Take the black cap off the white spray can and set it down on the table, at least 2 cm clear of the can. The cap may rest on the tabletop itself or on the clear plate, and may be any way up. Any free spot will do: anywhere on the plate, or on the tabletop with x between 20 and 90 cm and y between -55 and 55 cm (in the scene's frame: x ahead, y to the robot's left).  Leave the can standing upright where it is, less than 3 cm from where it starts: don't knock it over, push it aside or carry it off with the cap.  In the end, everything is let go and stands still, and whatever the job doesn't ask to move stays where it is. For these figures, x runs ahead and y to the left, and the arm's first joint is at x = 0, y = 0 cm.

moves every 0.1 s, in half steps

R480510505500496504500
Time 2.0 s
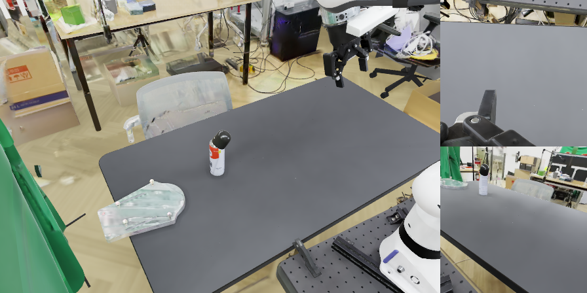C542 R591614442537591483420522445087e630543354

R462518508502490506500
R435530515501482512500
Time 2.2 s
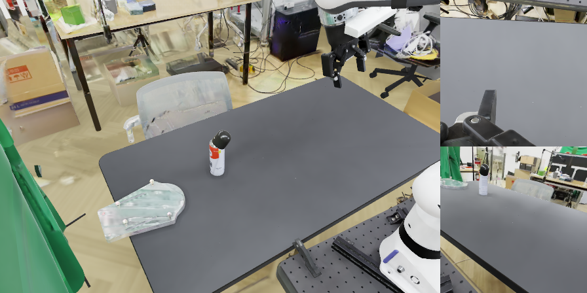C542 R588615443537592484421522443087e630543355

R417540516501476516500
R415542516501476518500
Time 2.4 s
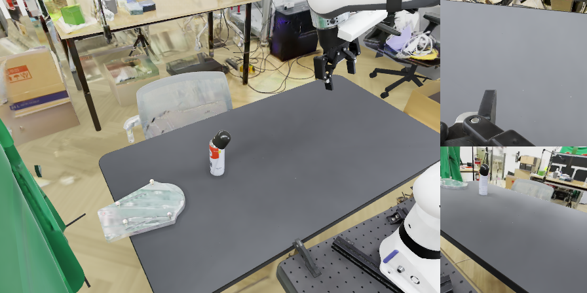C542 R584617443535593486422521440087e629543356

R413544518501472522500
R411544518501470524500
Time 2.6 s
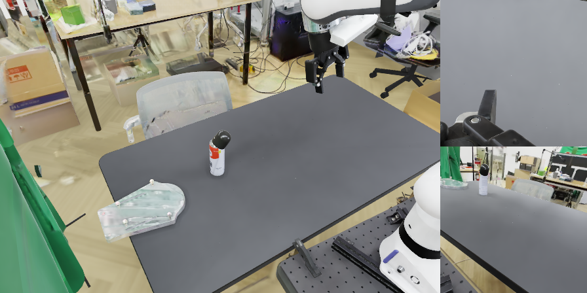C542 R576621445531595490427517434087e628542358

R421538517499472522500
R419538515499470522500
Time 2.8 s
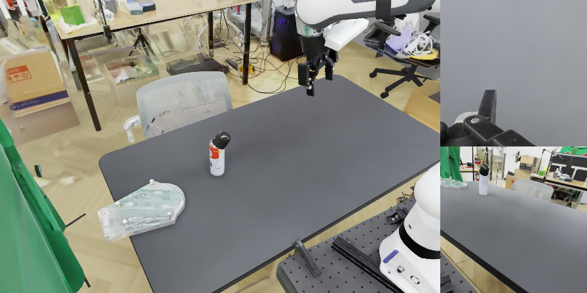C542 R572623446527596492430514430087e627542359

R417540516501466524500
R427534515501470522500
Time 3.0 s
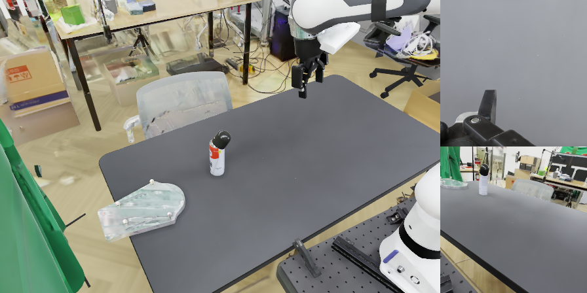C542 R565627448522597495436510424087e626542360

R425536513501468524500
R421538515501466526500
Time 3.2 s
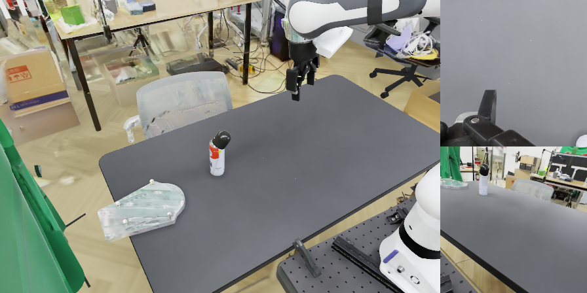C542 R559630449517599497441507419087e626542361

R435532511501472522500
R431534511501470524500
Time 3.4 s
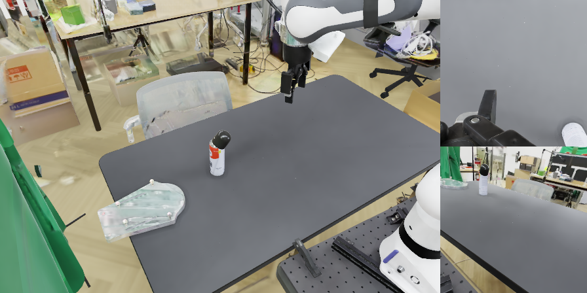C542 R554632450512599499447505415087e625542363

R425538513501466526500
R437530511501472522500
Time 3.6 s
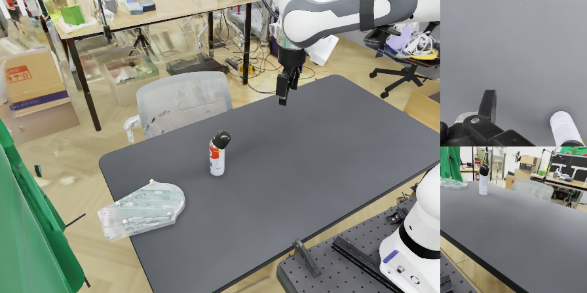C542 R549635451506600500454503411087e624542364

R433536513501470522500
R427538517501466526500
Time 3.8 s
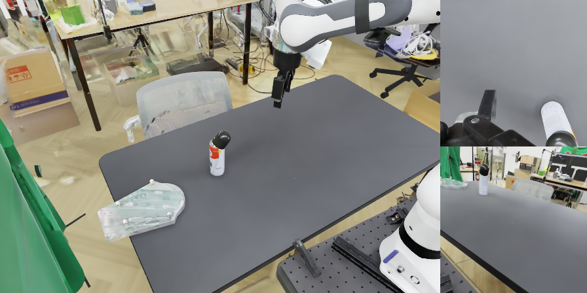C542 R545637452501600501460501408087e623542365

R437532513501472522500
R435536515501470524500
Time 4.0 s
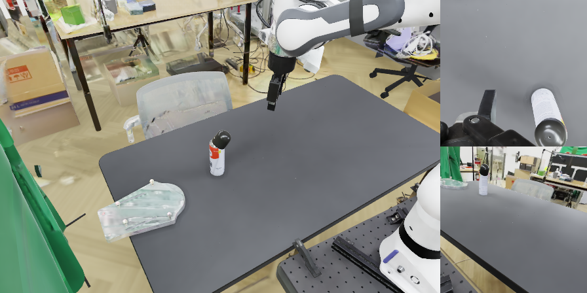C542 R540640453496600501467500406087e622543367

R427540517503468524500
R437534515503472522500
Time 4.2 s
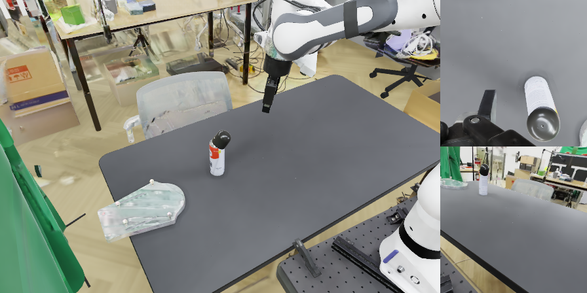C542 R536642454492600501473499404087e621543369

R433540515503470522500
R427544517501468524500
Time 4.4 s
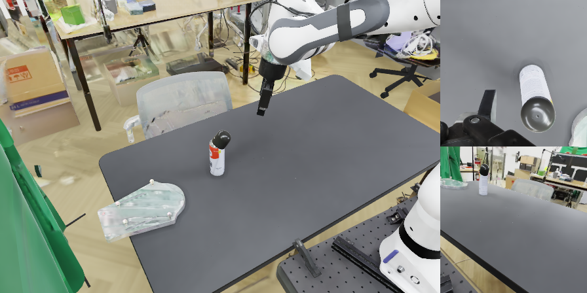C542 R530646454486599501481498402087e619543372

R431540517501472522500
R429546519501472522500
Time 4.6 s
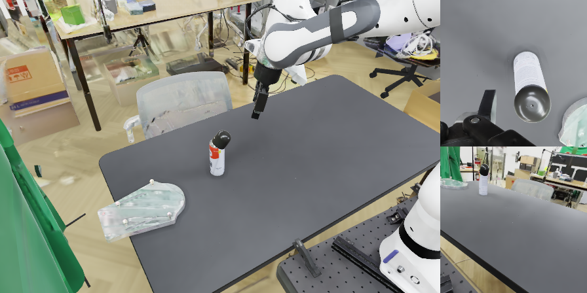C542 R527649455482598500487498401087e617544374

R423548521503472522500
R417548522503470524500
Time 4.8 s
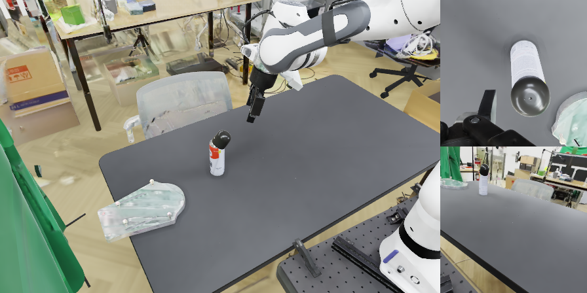C542 R521653455476597499495498400087e614545377

R419548523503474520500
R427546523503478518500
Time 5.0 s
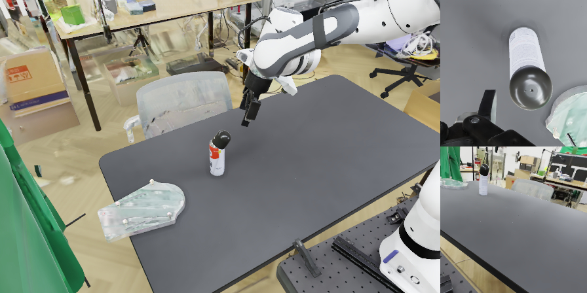C542 R516658456471596498502498400087e611546381

R437540521503482514500
R445532518501486512500
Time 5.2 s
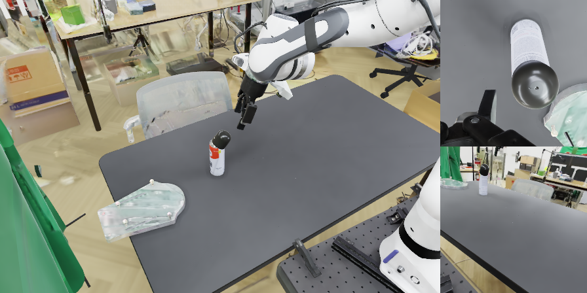C542 R513661457469595497506499400087e608548384

R451522516502488510500
R459512512502490510500
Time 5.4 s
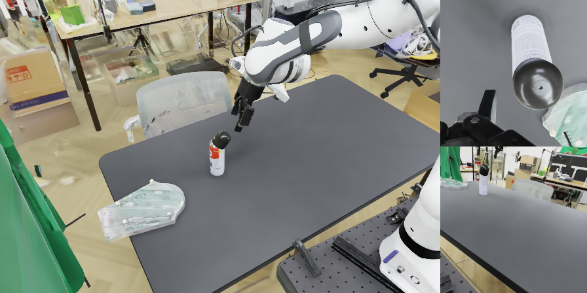C542 R511664458468595496508499400087e606549386

R465508513502494508500
R470508511502496506500
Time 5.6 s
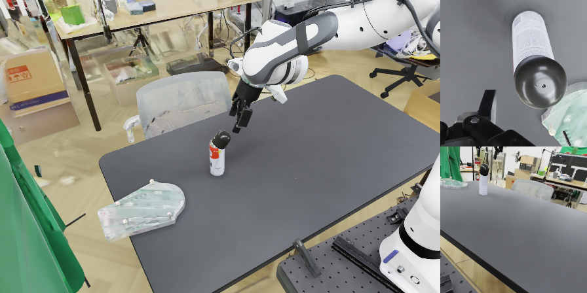C542 R510665458467594496510499400087e606549387

R474508509502498506500
R474510509502498506500
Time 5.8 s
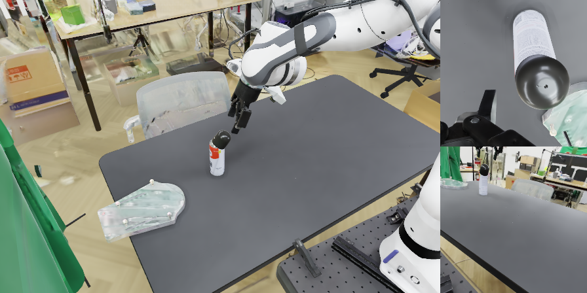C542 R509666458467594496510499400087e605550388

R474512507502498506500
R474510509
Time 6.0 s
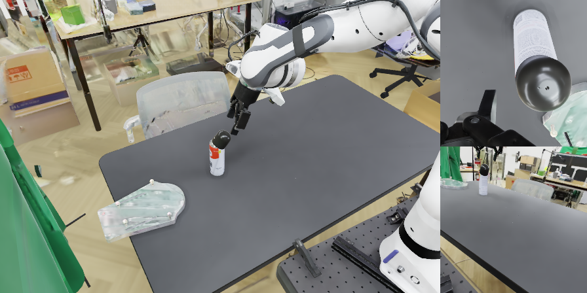C542 R508667458467594496510499400087e604550388

R478504509
R480498509
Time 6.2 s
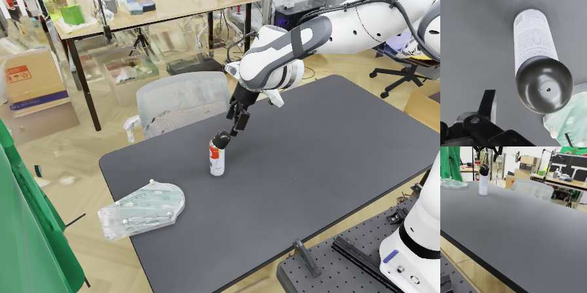C542 R507668458467594496510499401087e604551389

R482494507
R484492507
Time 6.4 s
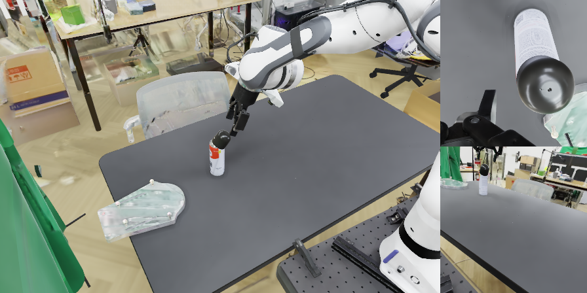C542 R507668458467594496510499401087e603551389

R484492507
R486496505
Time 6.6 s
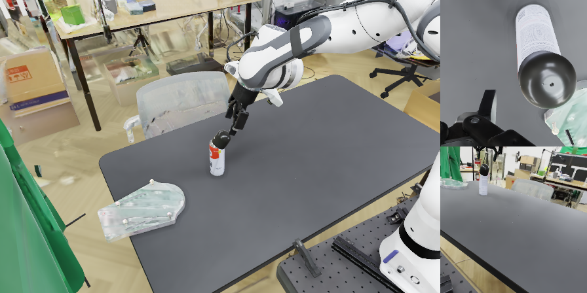C542 R506667459466594496510500401087e603551389

R490498504
R494500502
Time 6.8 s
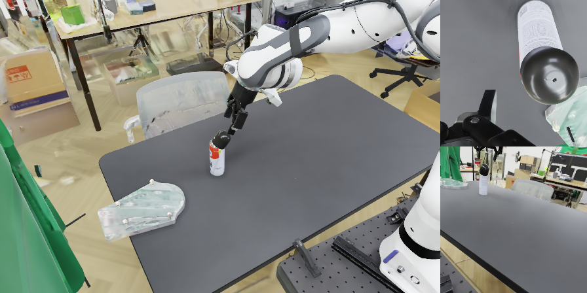C542 R505667459465594496511500401087e603551389

hold
hold
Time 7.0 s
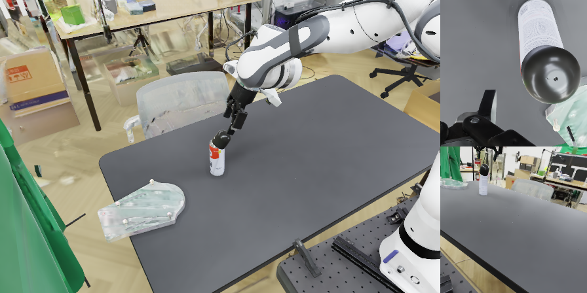C542 R505667459465594496511500401087e603551390

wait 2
R496516496
R488534491
R480558489
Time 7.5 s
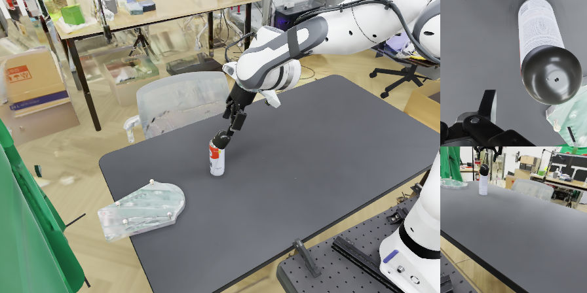C542 R504668459465593496511500401087e602551390

R475576487
R478570491
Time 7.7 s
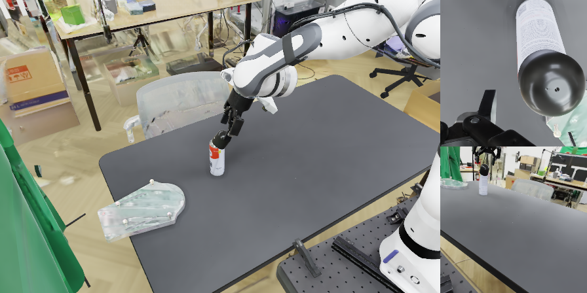C542 R503673458465593496511500401087e600553392

R482556495
R488532501502502500491
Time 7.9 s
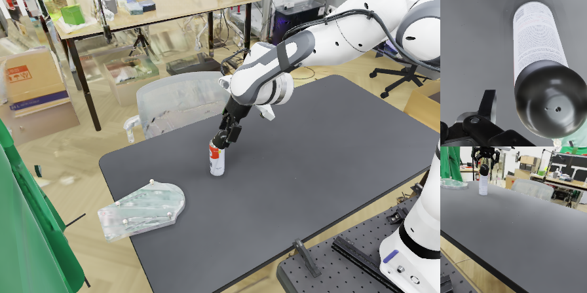C542 R501679457465594496511500401086e597555394

R492514504502502500491
R496502504502500500483
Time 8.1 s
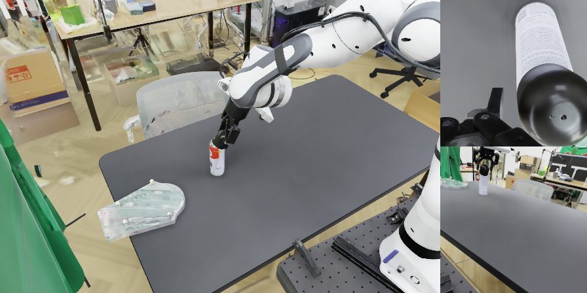C542 R500681457465594497510501401077e596556395

R498498502500500500490
R500498502500500500493
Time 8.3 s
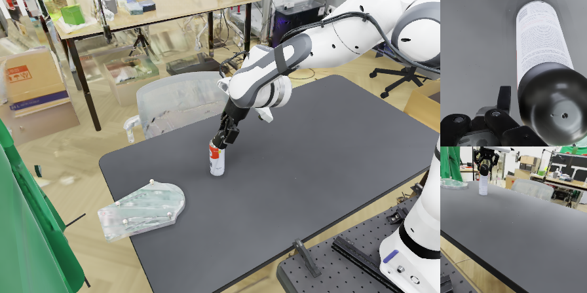C542 R500681457465594497510501401068e596556395

R500498500
hold
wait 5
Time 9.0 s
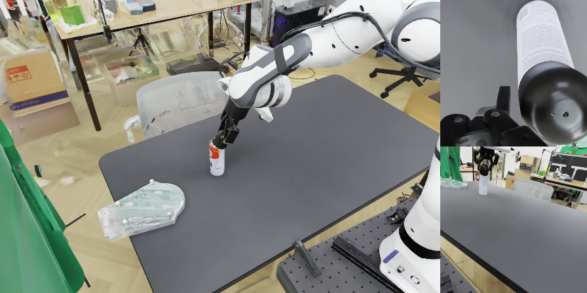C542 R500680457465594497510501401068e596556395

R502500500500500500460
R502500500500500500460
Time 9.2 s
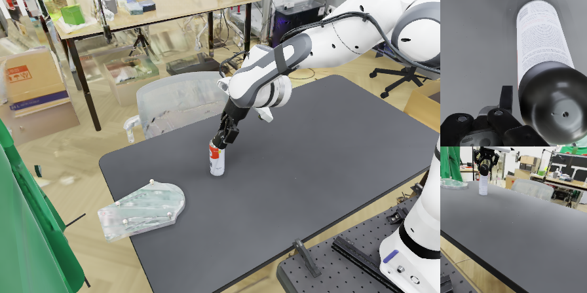C542 R500680457465594497510501401059e596556395

R502500500500500500460
R502500500500500500460
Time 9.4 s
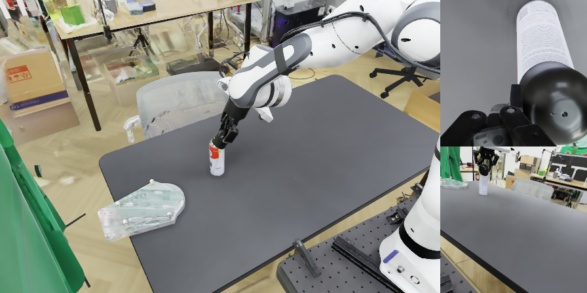C542 R500680457465594497510501401052e596556395

R502500500500500500460
R502500498500500500460
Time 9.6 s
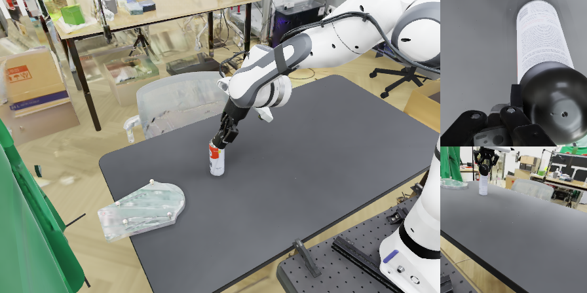C542 R500680457465594497510501401051e596556395

R502500498500500500460
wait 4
R506488500
R508474500
R516450501
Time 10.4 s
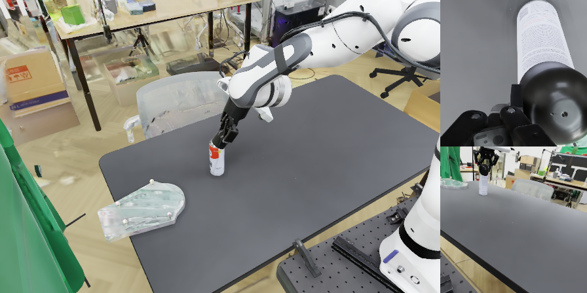C542 R500680457464593497510501401051e597556395

R524426501
R528418499
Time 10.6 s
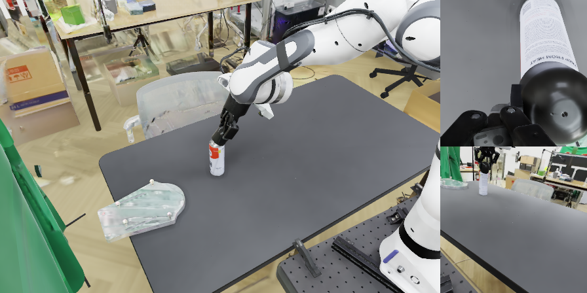C542 R500676458464593498510502401051e598555393

R532420495
R530444493
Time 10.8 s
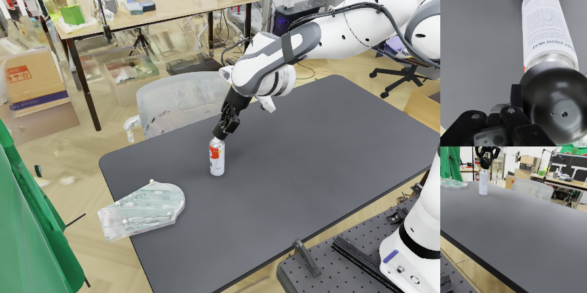C542 R501670459463593498511502401051e600553391

R528468491496502494490
R526488491496502494490
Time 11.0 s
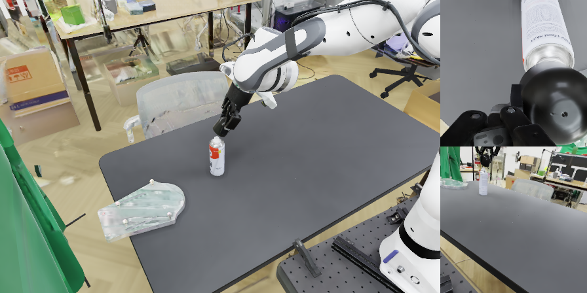C542 R501667458462593498511502401051e602552390

R524496491496502494490
R522498493498502494490
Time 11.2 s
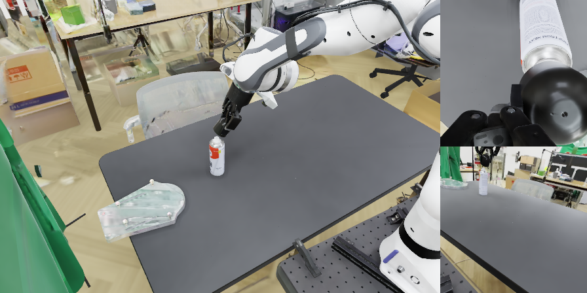C542 R502668458463593497511501401051e602552390

R520496495498502494490
R518494497
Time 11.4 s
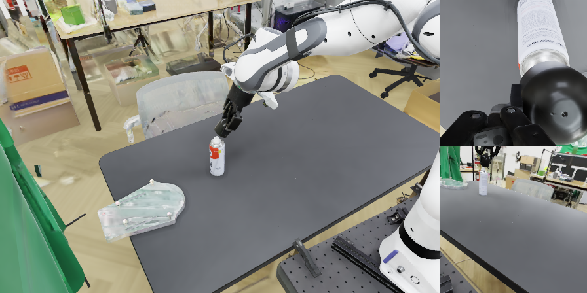C542 R502668458463593497511501401051e602552390

R514494497
R508494498
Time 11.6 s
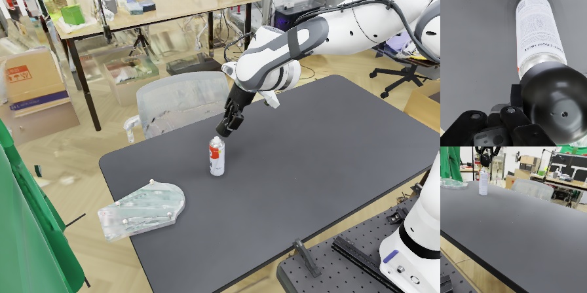C542 R504667458465594497510500401051e603551389

R504498498
hold
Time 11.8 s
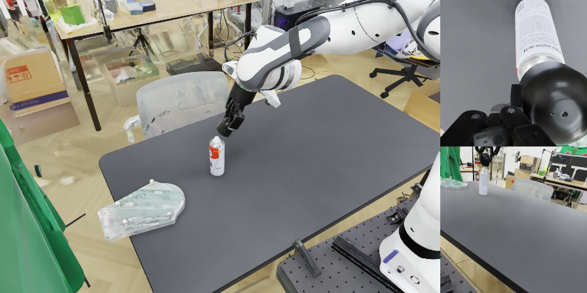C542 R504667457465594497510500401051e603551389

hold
R496502500
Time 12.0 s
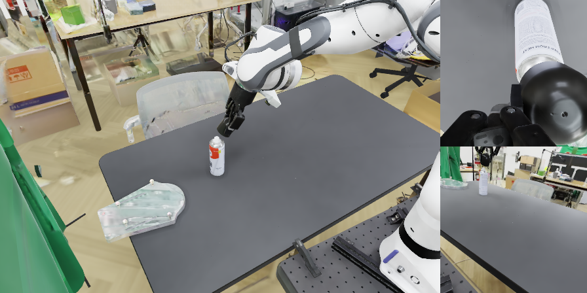C542 R504667457465594497510500401051e603551389

R496502502
R496502502
R496502502
R496502502
R496502502
R496502502
R496502502
R496502502
R496502502
R496502502
R496502502
R496502502
R493500480500500496490
R492496460500500492490
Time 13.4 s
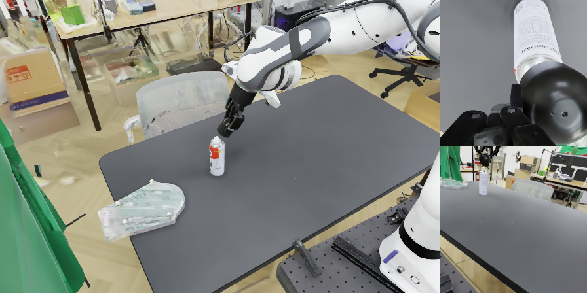C542 R504667456466594497510501401051e603551388

R489498431501500486490
R490498411501500480490
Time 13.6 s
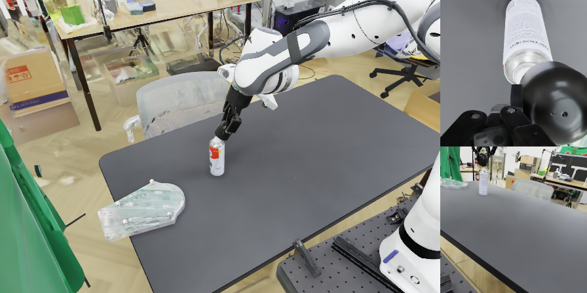C542 R502668452469595497511501401051e602551387

R496498402501500476490
R502508400503502472490
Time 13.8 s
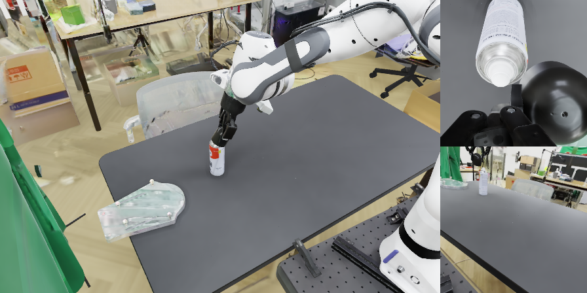C542 R500669445475597498511500401051e601551386

R508518404503502470490
R512528408503502468490
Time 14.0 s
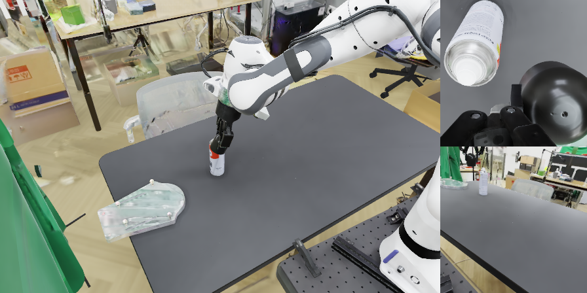C542 R499670438483599499511501401051e600550384

R515522435501502478490
R512538450501502478490
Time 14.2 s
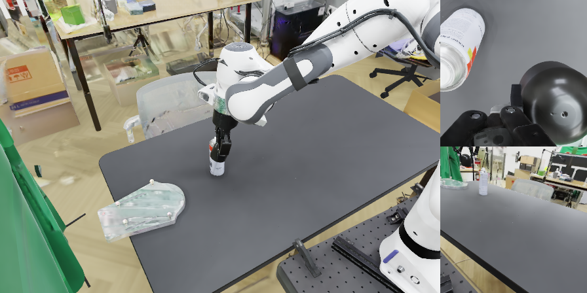C542 R499672432489599499511501401051e599551383

R510558460501502474490
R508578458501502470490
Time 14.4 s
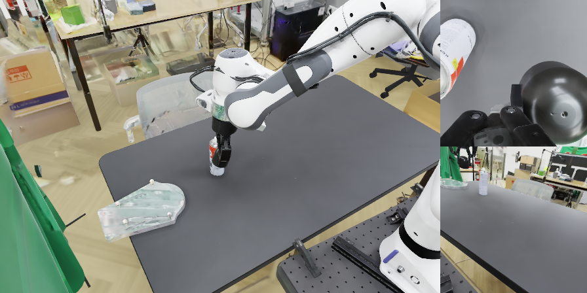C542 R500674430493600500511501401051e598551383

R499564468501502476490
R493570478501502476490
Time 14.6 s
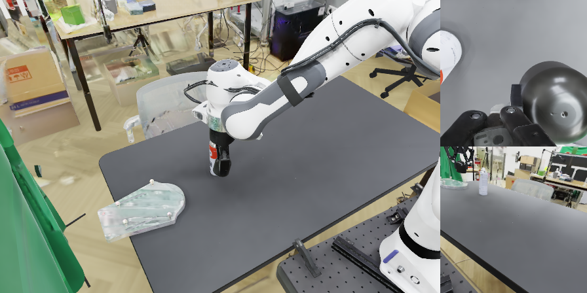C542 R501682425501600501511501401051e593554384

R493574486501502476490
R494584490501502474490
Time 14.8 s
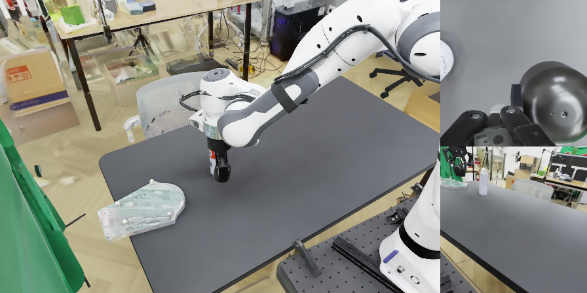C542 R501685424505600501511501401051e591555385

R492568494501502480490
R490574496501502484490
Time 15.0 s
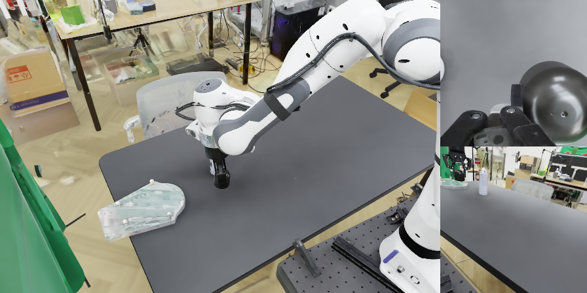C542 R501692423511599502511500401051e586559387

R492574498501500486490
R494574498501500488490
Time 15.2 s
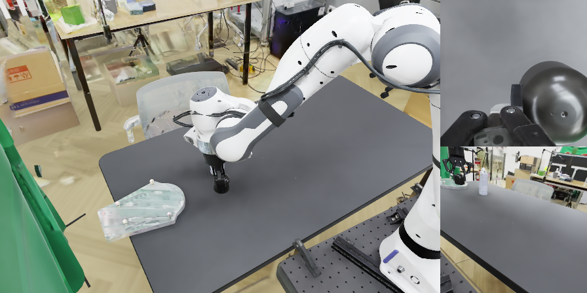C542 R501698422515599502511500401051e582562389

R494566498500500490490
R492556500500502494490
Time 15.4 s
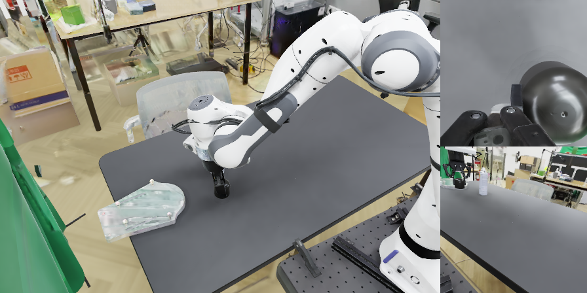C542 R501704422517598502511500401051e579565390

R492546502
R490538504
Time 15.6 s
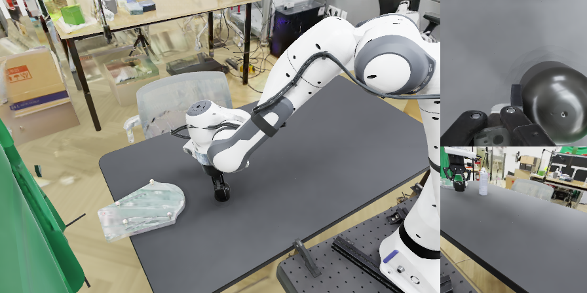C542 R502707422519598501511499401051e577567391

R490530504
R488526503
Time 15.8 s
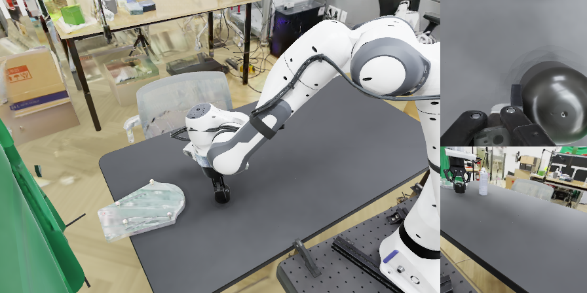C542 R502709422519598501510499401051e576568391

R488522503
R488520503
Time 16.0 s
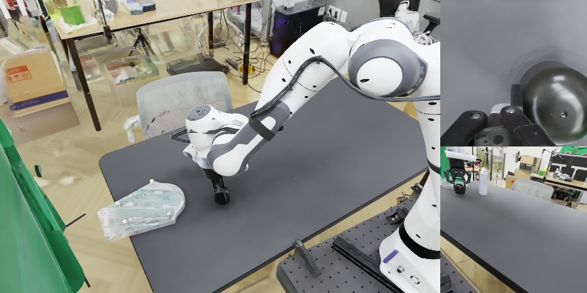C542 R502710422519598501510499401051e576569392

R488520503
R488522503
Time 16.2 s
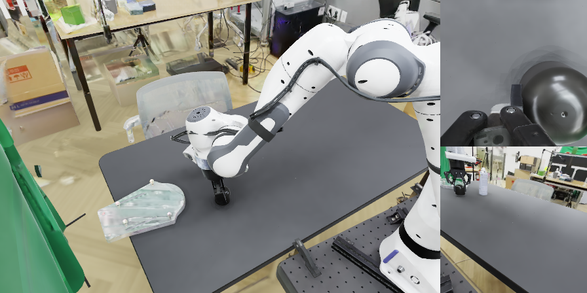C542 R502712422519598501510499401051e575570392

R488518501
R488514501
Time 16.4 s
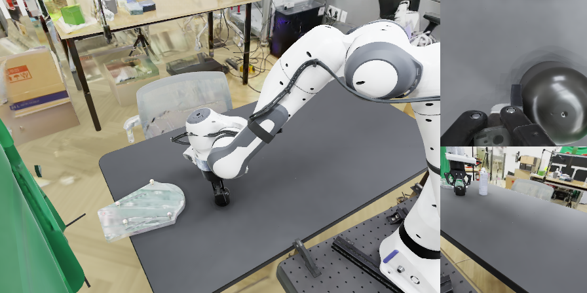C542 R502713422519598501510499401051e575570392

R488508501
R490504504
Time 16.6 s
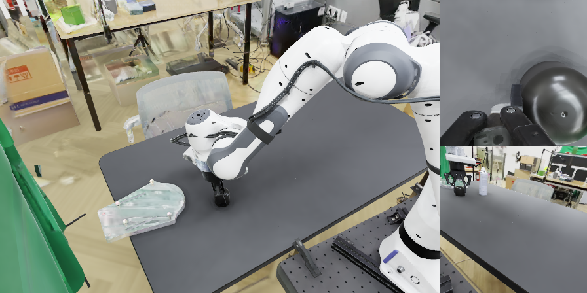C542 R502714422519598501510499401051e574571392

R490502504
R490502504
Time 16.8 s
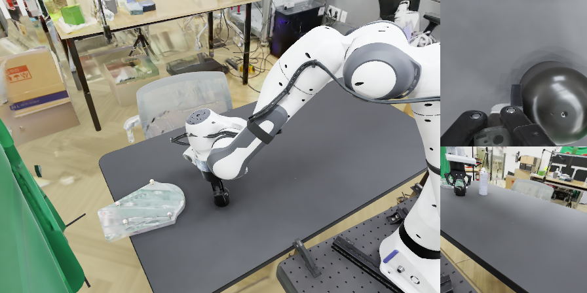C542 R501714422519598501510499401051e574571392

R492502502
R494502500
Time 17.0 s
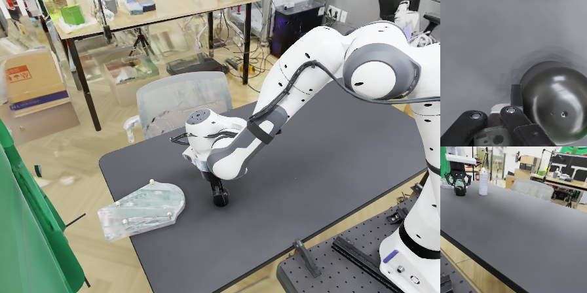C542 R501714422518598502510500401051e574571392

hold
hold
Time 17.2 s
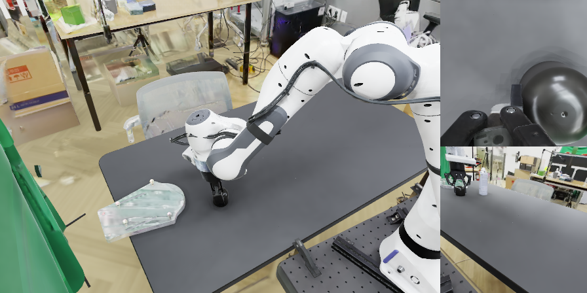C542 R500714422518598502510500401051e574571392

hold
hold
R502500500500500500523
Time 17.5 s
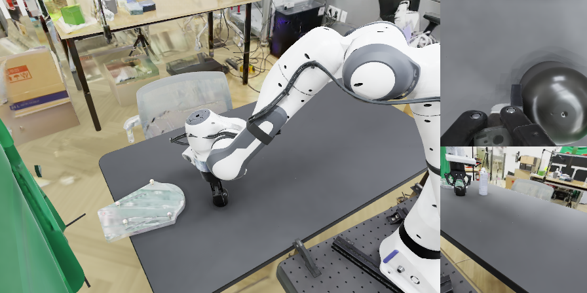C542 R500714422518598502510500401051e574571392

R502500500500500500523
R502500500500500500523
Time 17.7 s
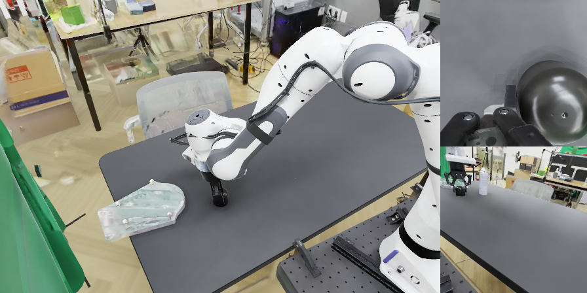C542 R500714422518598502510500401059e574571392

R502500500500500500516
R500500500500500500506
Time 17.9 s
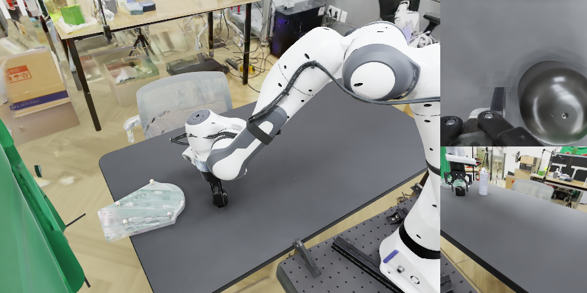C542 R500714422518598502510500401074e574571392

hold
hold
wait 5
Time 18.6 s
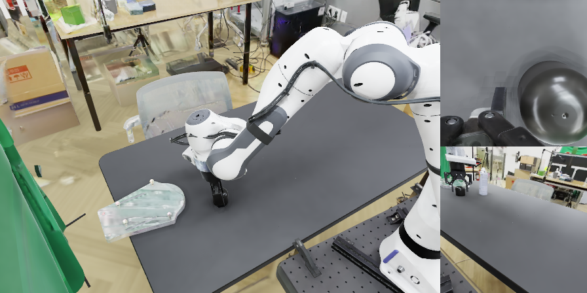C542 R500714422518598502510500401074e574571392

R500484500500500500513
R498470500500500500513
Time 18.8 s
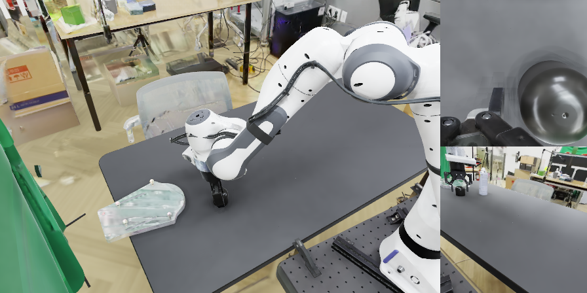C542 R500714422518598502510500401081e574571392

R496438498500500500511
R496410498
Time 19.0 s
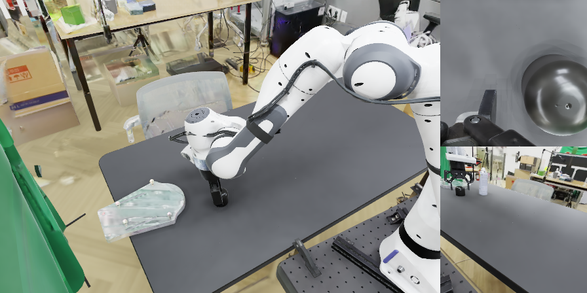C542 R499712423517599503510501401087e574570392

R500390494
R505382488
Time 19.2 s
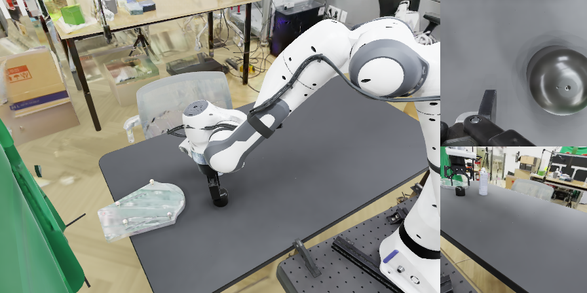C542 R497705424516599504510502401087e576568391

R509398484496500496500
R513418483494500496500
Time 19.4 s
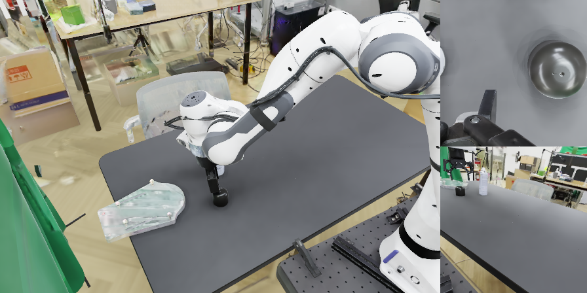C542 R496698424516599505510504401087e579565389

R515448481492500496500
R517470481492500496500
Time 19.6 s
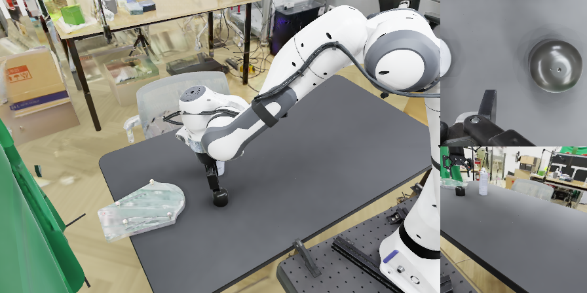C542 R496695424516599506511504401087e580563388

R517482481490500496500
R517486481490500496500
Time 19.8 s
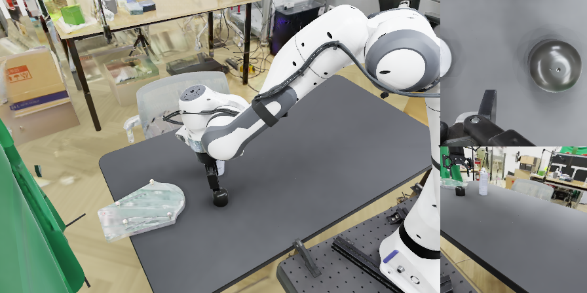C542 R496694424516598506511504401087e580563388

R517486481490500496500
R515486481490500496500
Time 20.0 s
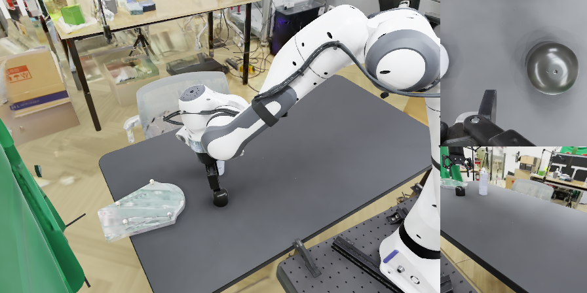C542 R497694423517598505510503401087e580563388

R513486485492500498500
R508486492
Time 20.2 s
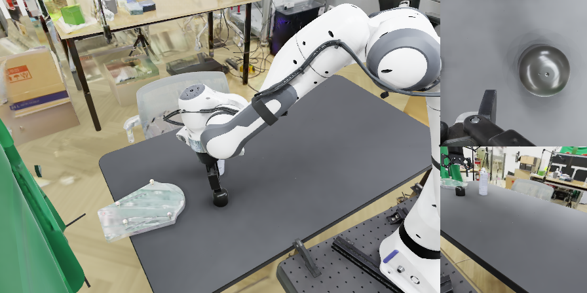C542 R498694422518598503510501400087e581563388

R506490498
R504496500
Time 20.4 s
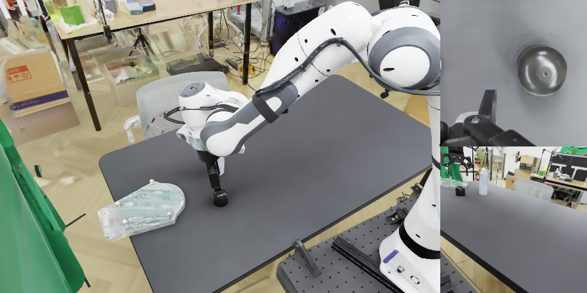C542 R498692422518598502510500401087e581562388

R504502498
R502504498
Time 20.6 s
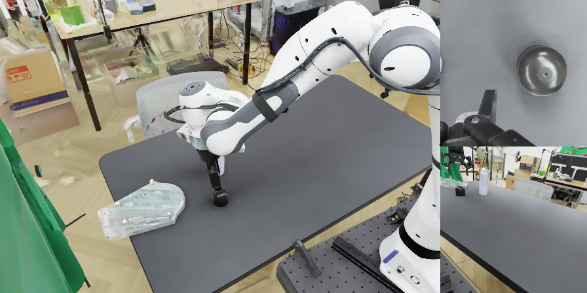C542 R498692422518598502510500401087e582562388

R502504498
hold
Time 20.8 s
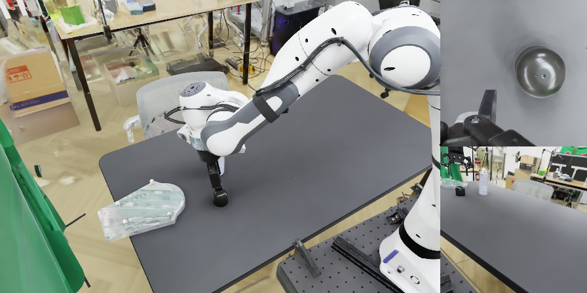C542 R498692422518598502510500401087e582562388

hold
hold
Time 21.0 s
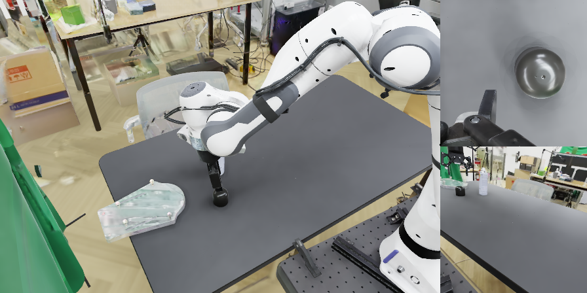C542 R499693422518598501510500401087e582562388

hold
hold
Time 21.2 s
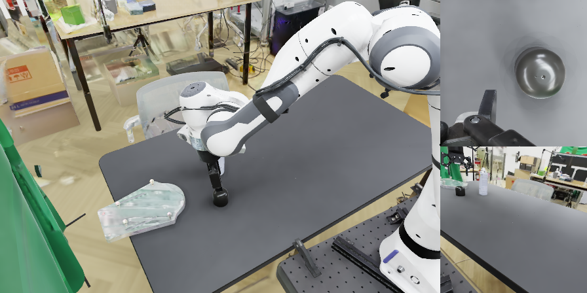C542 R499693422518598501510500401087e582562388

hold
hold
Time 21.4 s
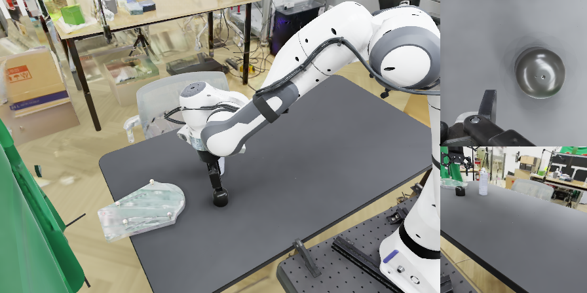C542 R499693422518598501510500401087e582562388

hold
hold
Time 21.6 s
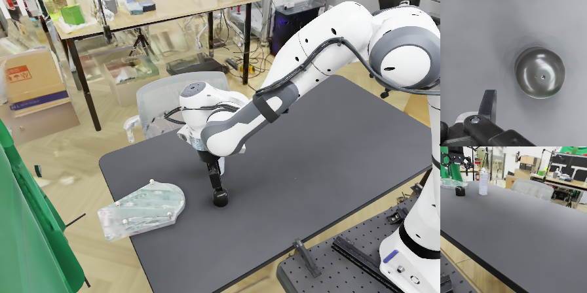C542 R499693422518598501510500401087e582562388

hold
hold
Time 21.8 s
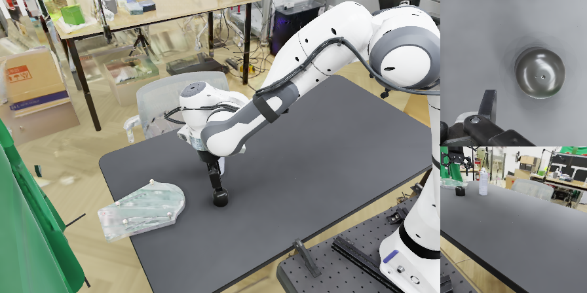C542 R499693422518598501510500401087e582562388

hold
hold
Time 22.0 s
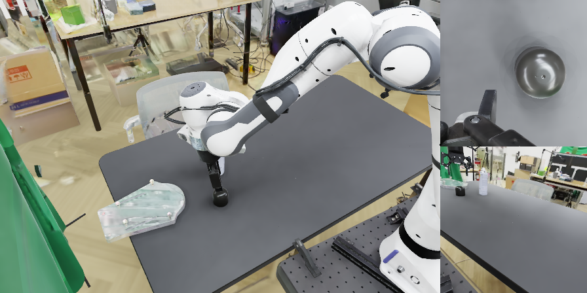C542 R498693422518598502510500401087e582562388

done
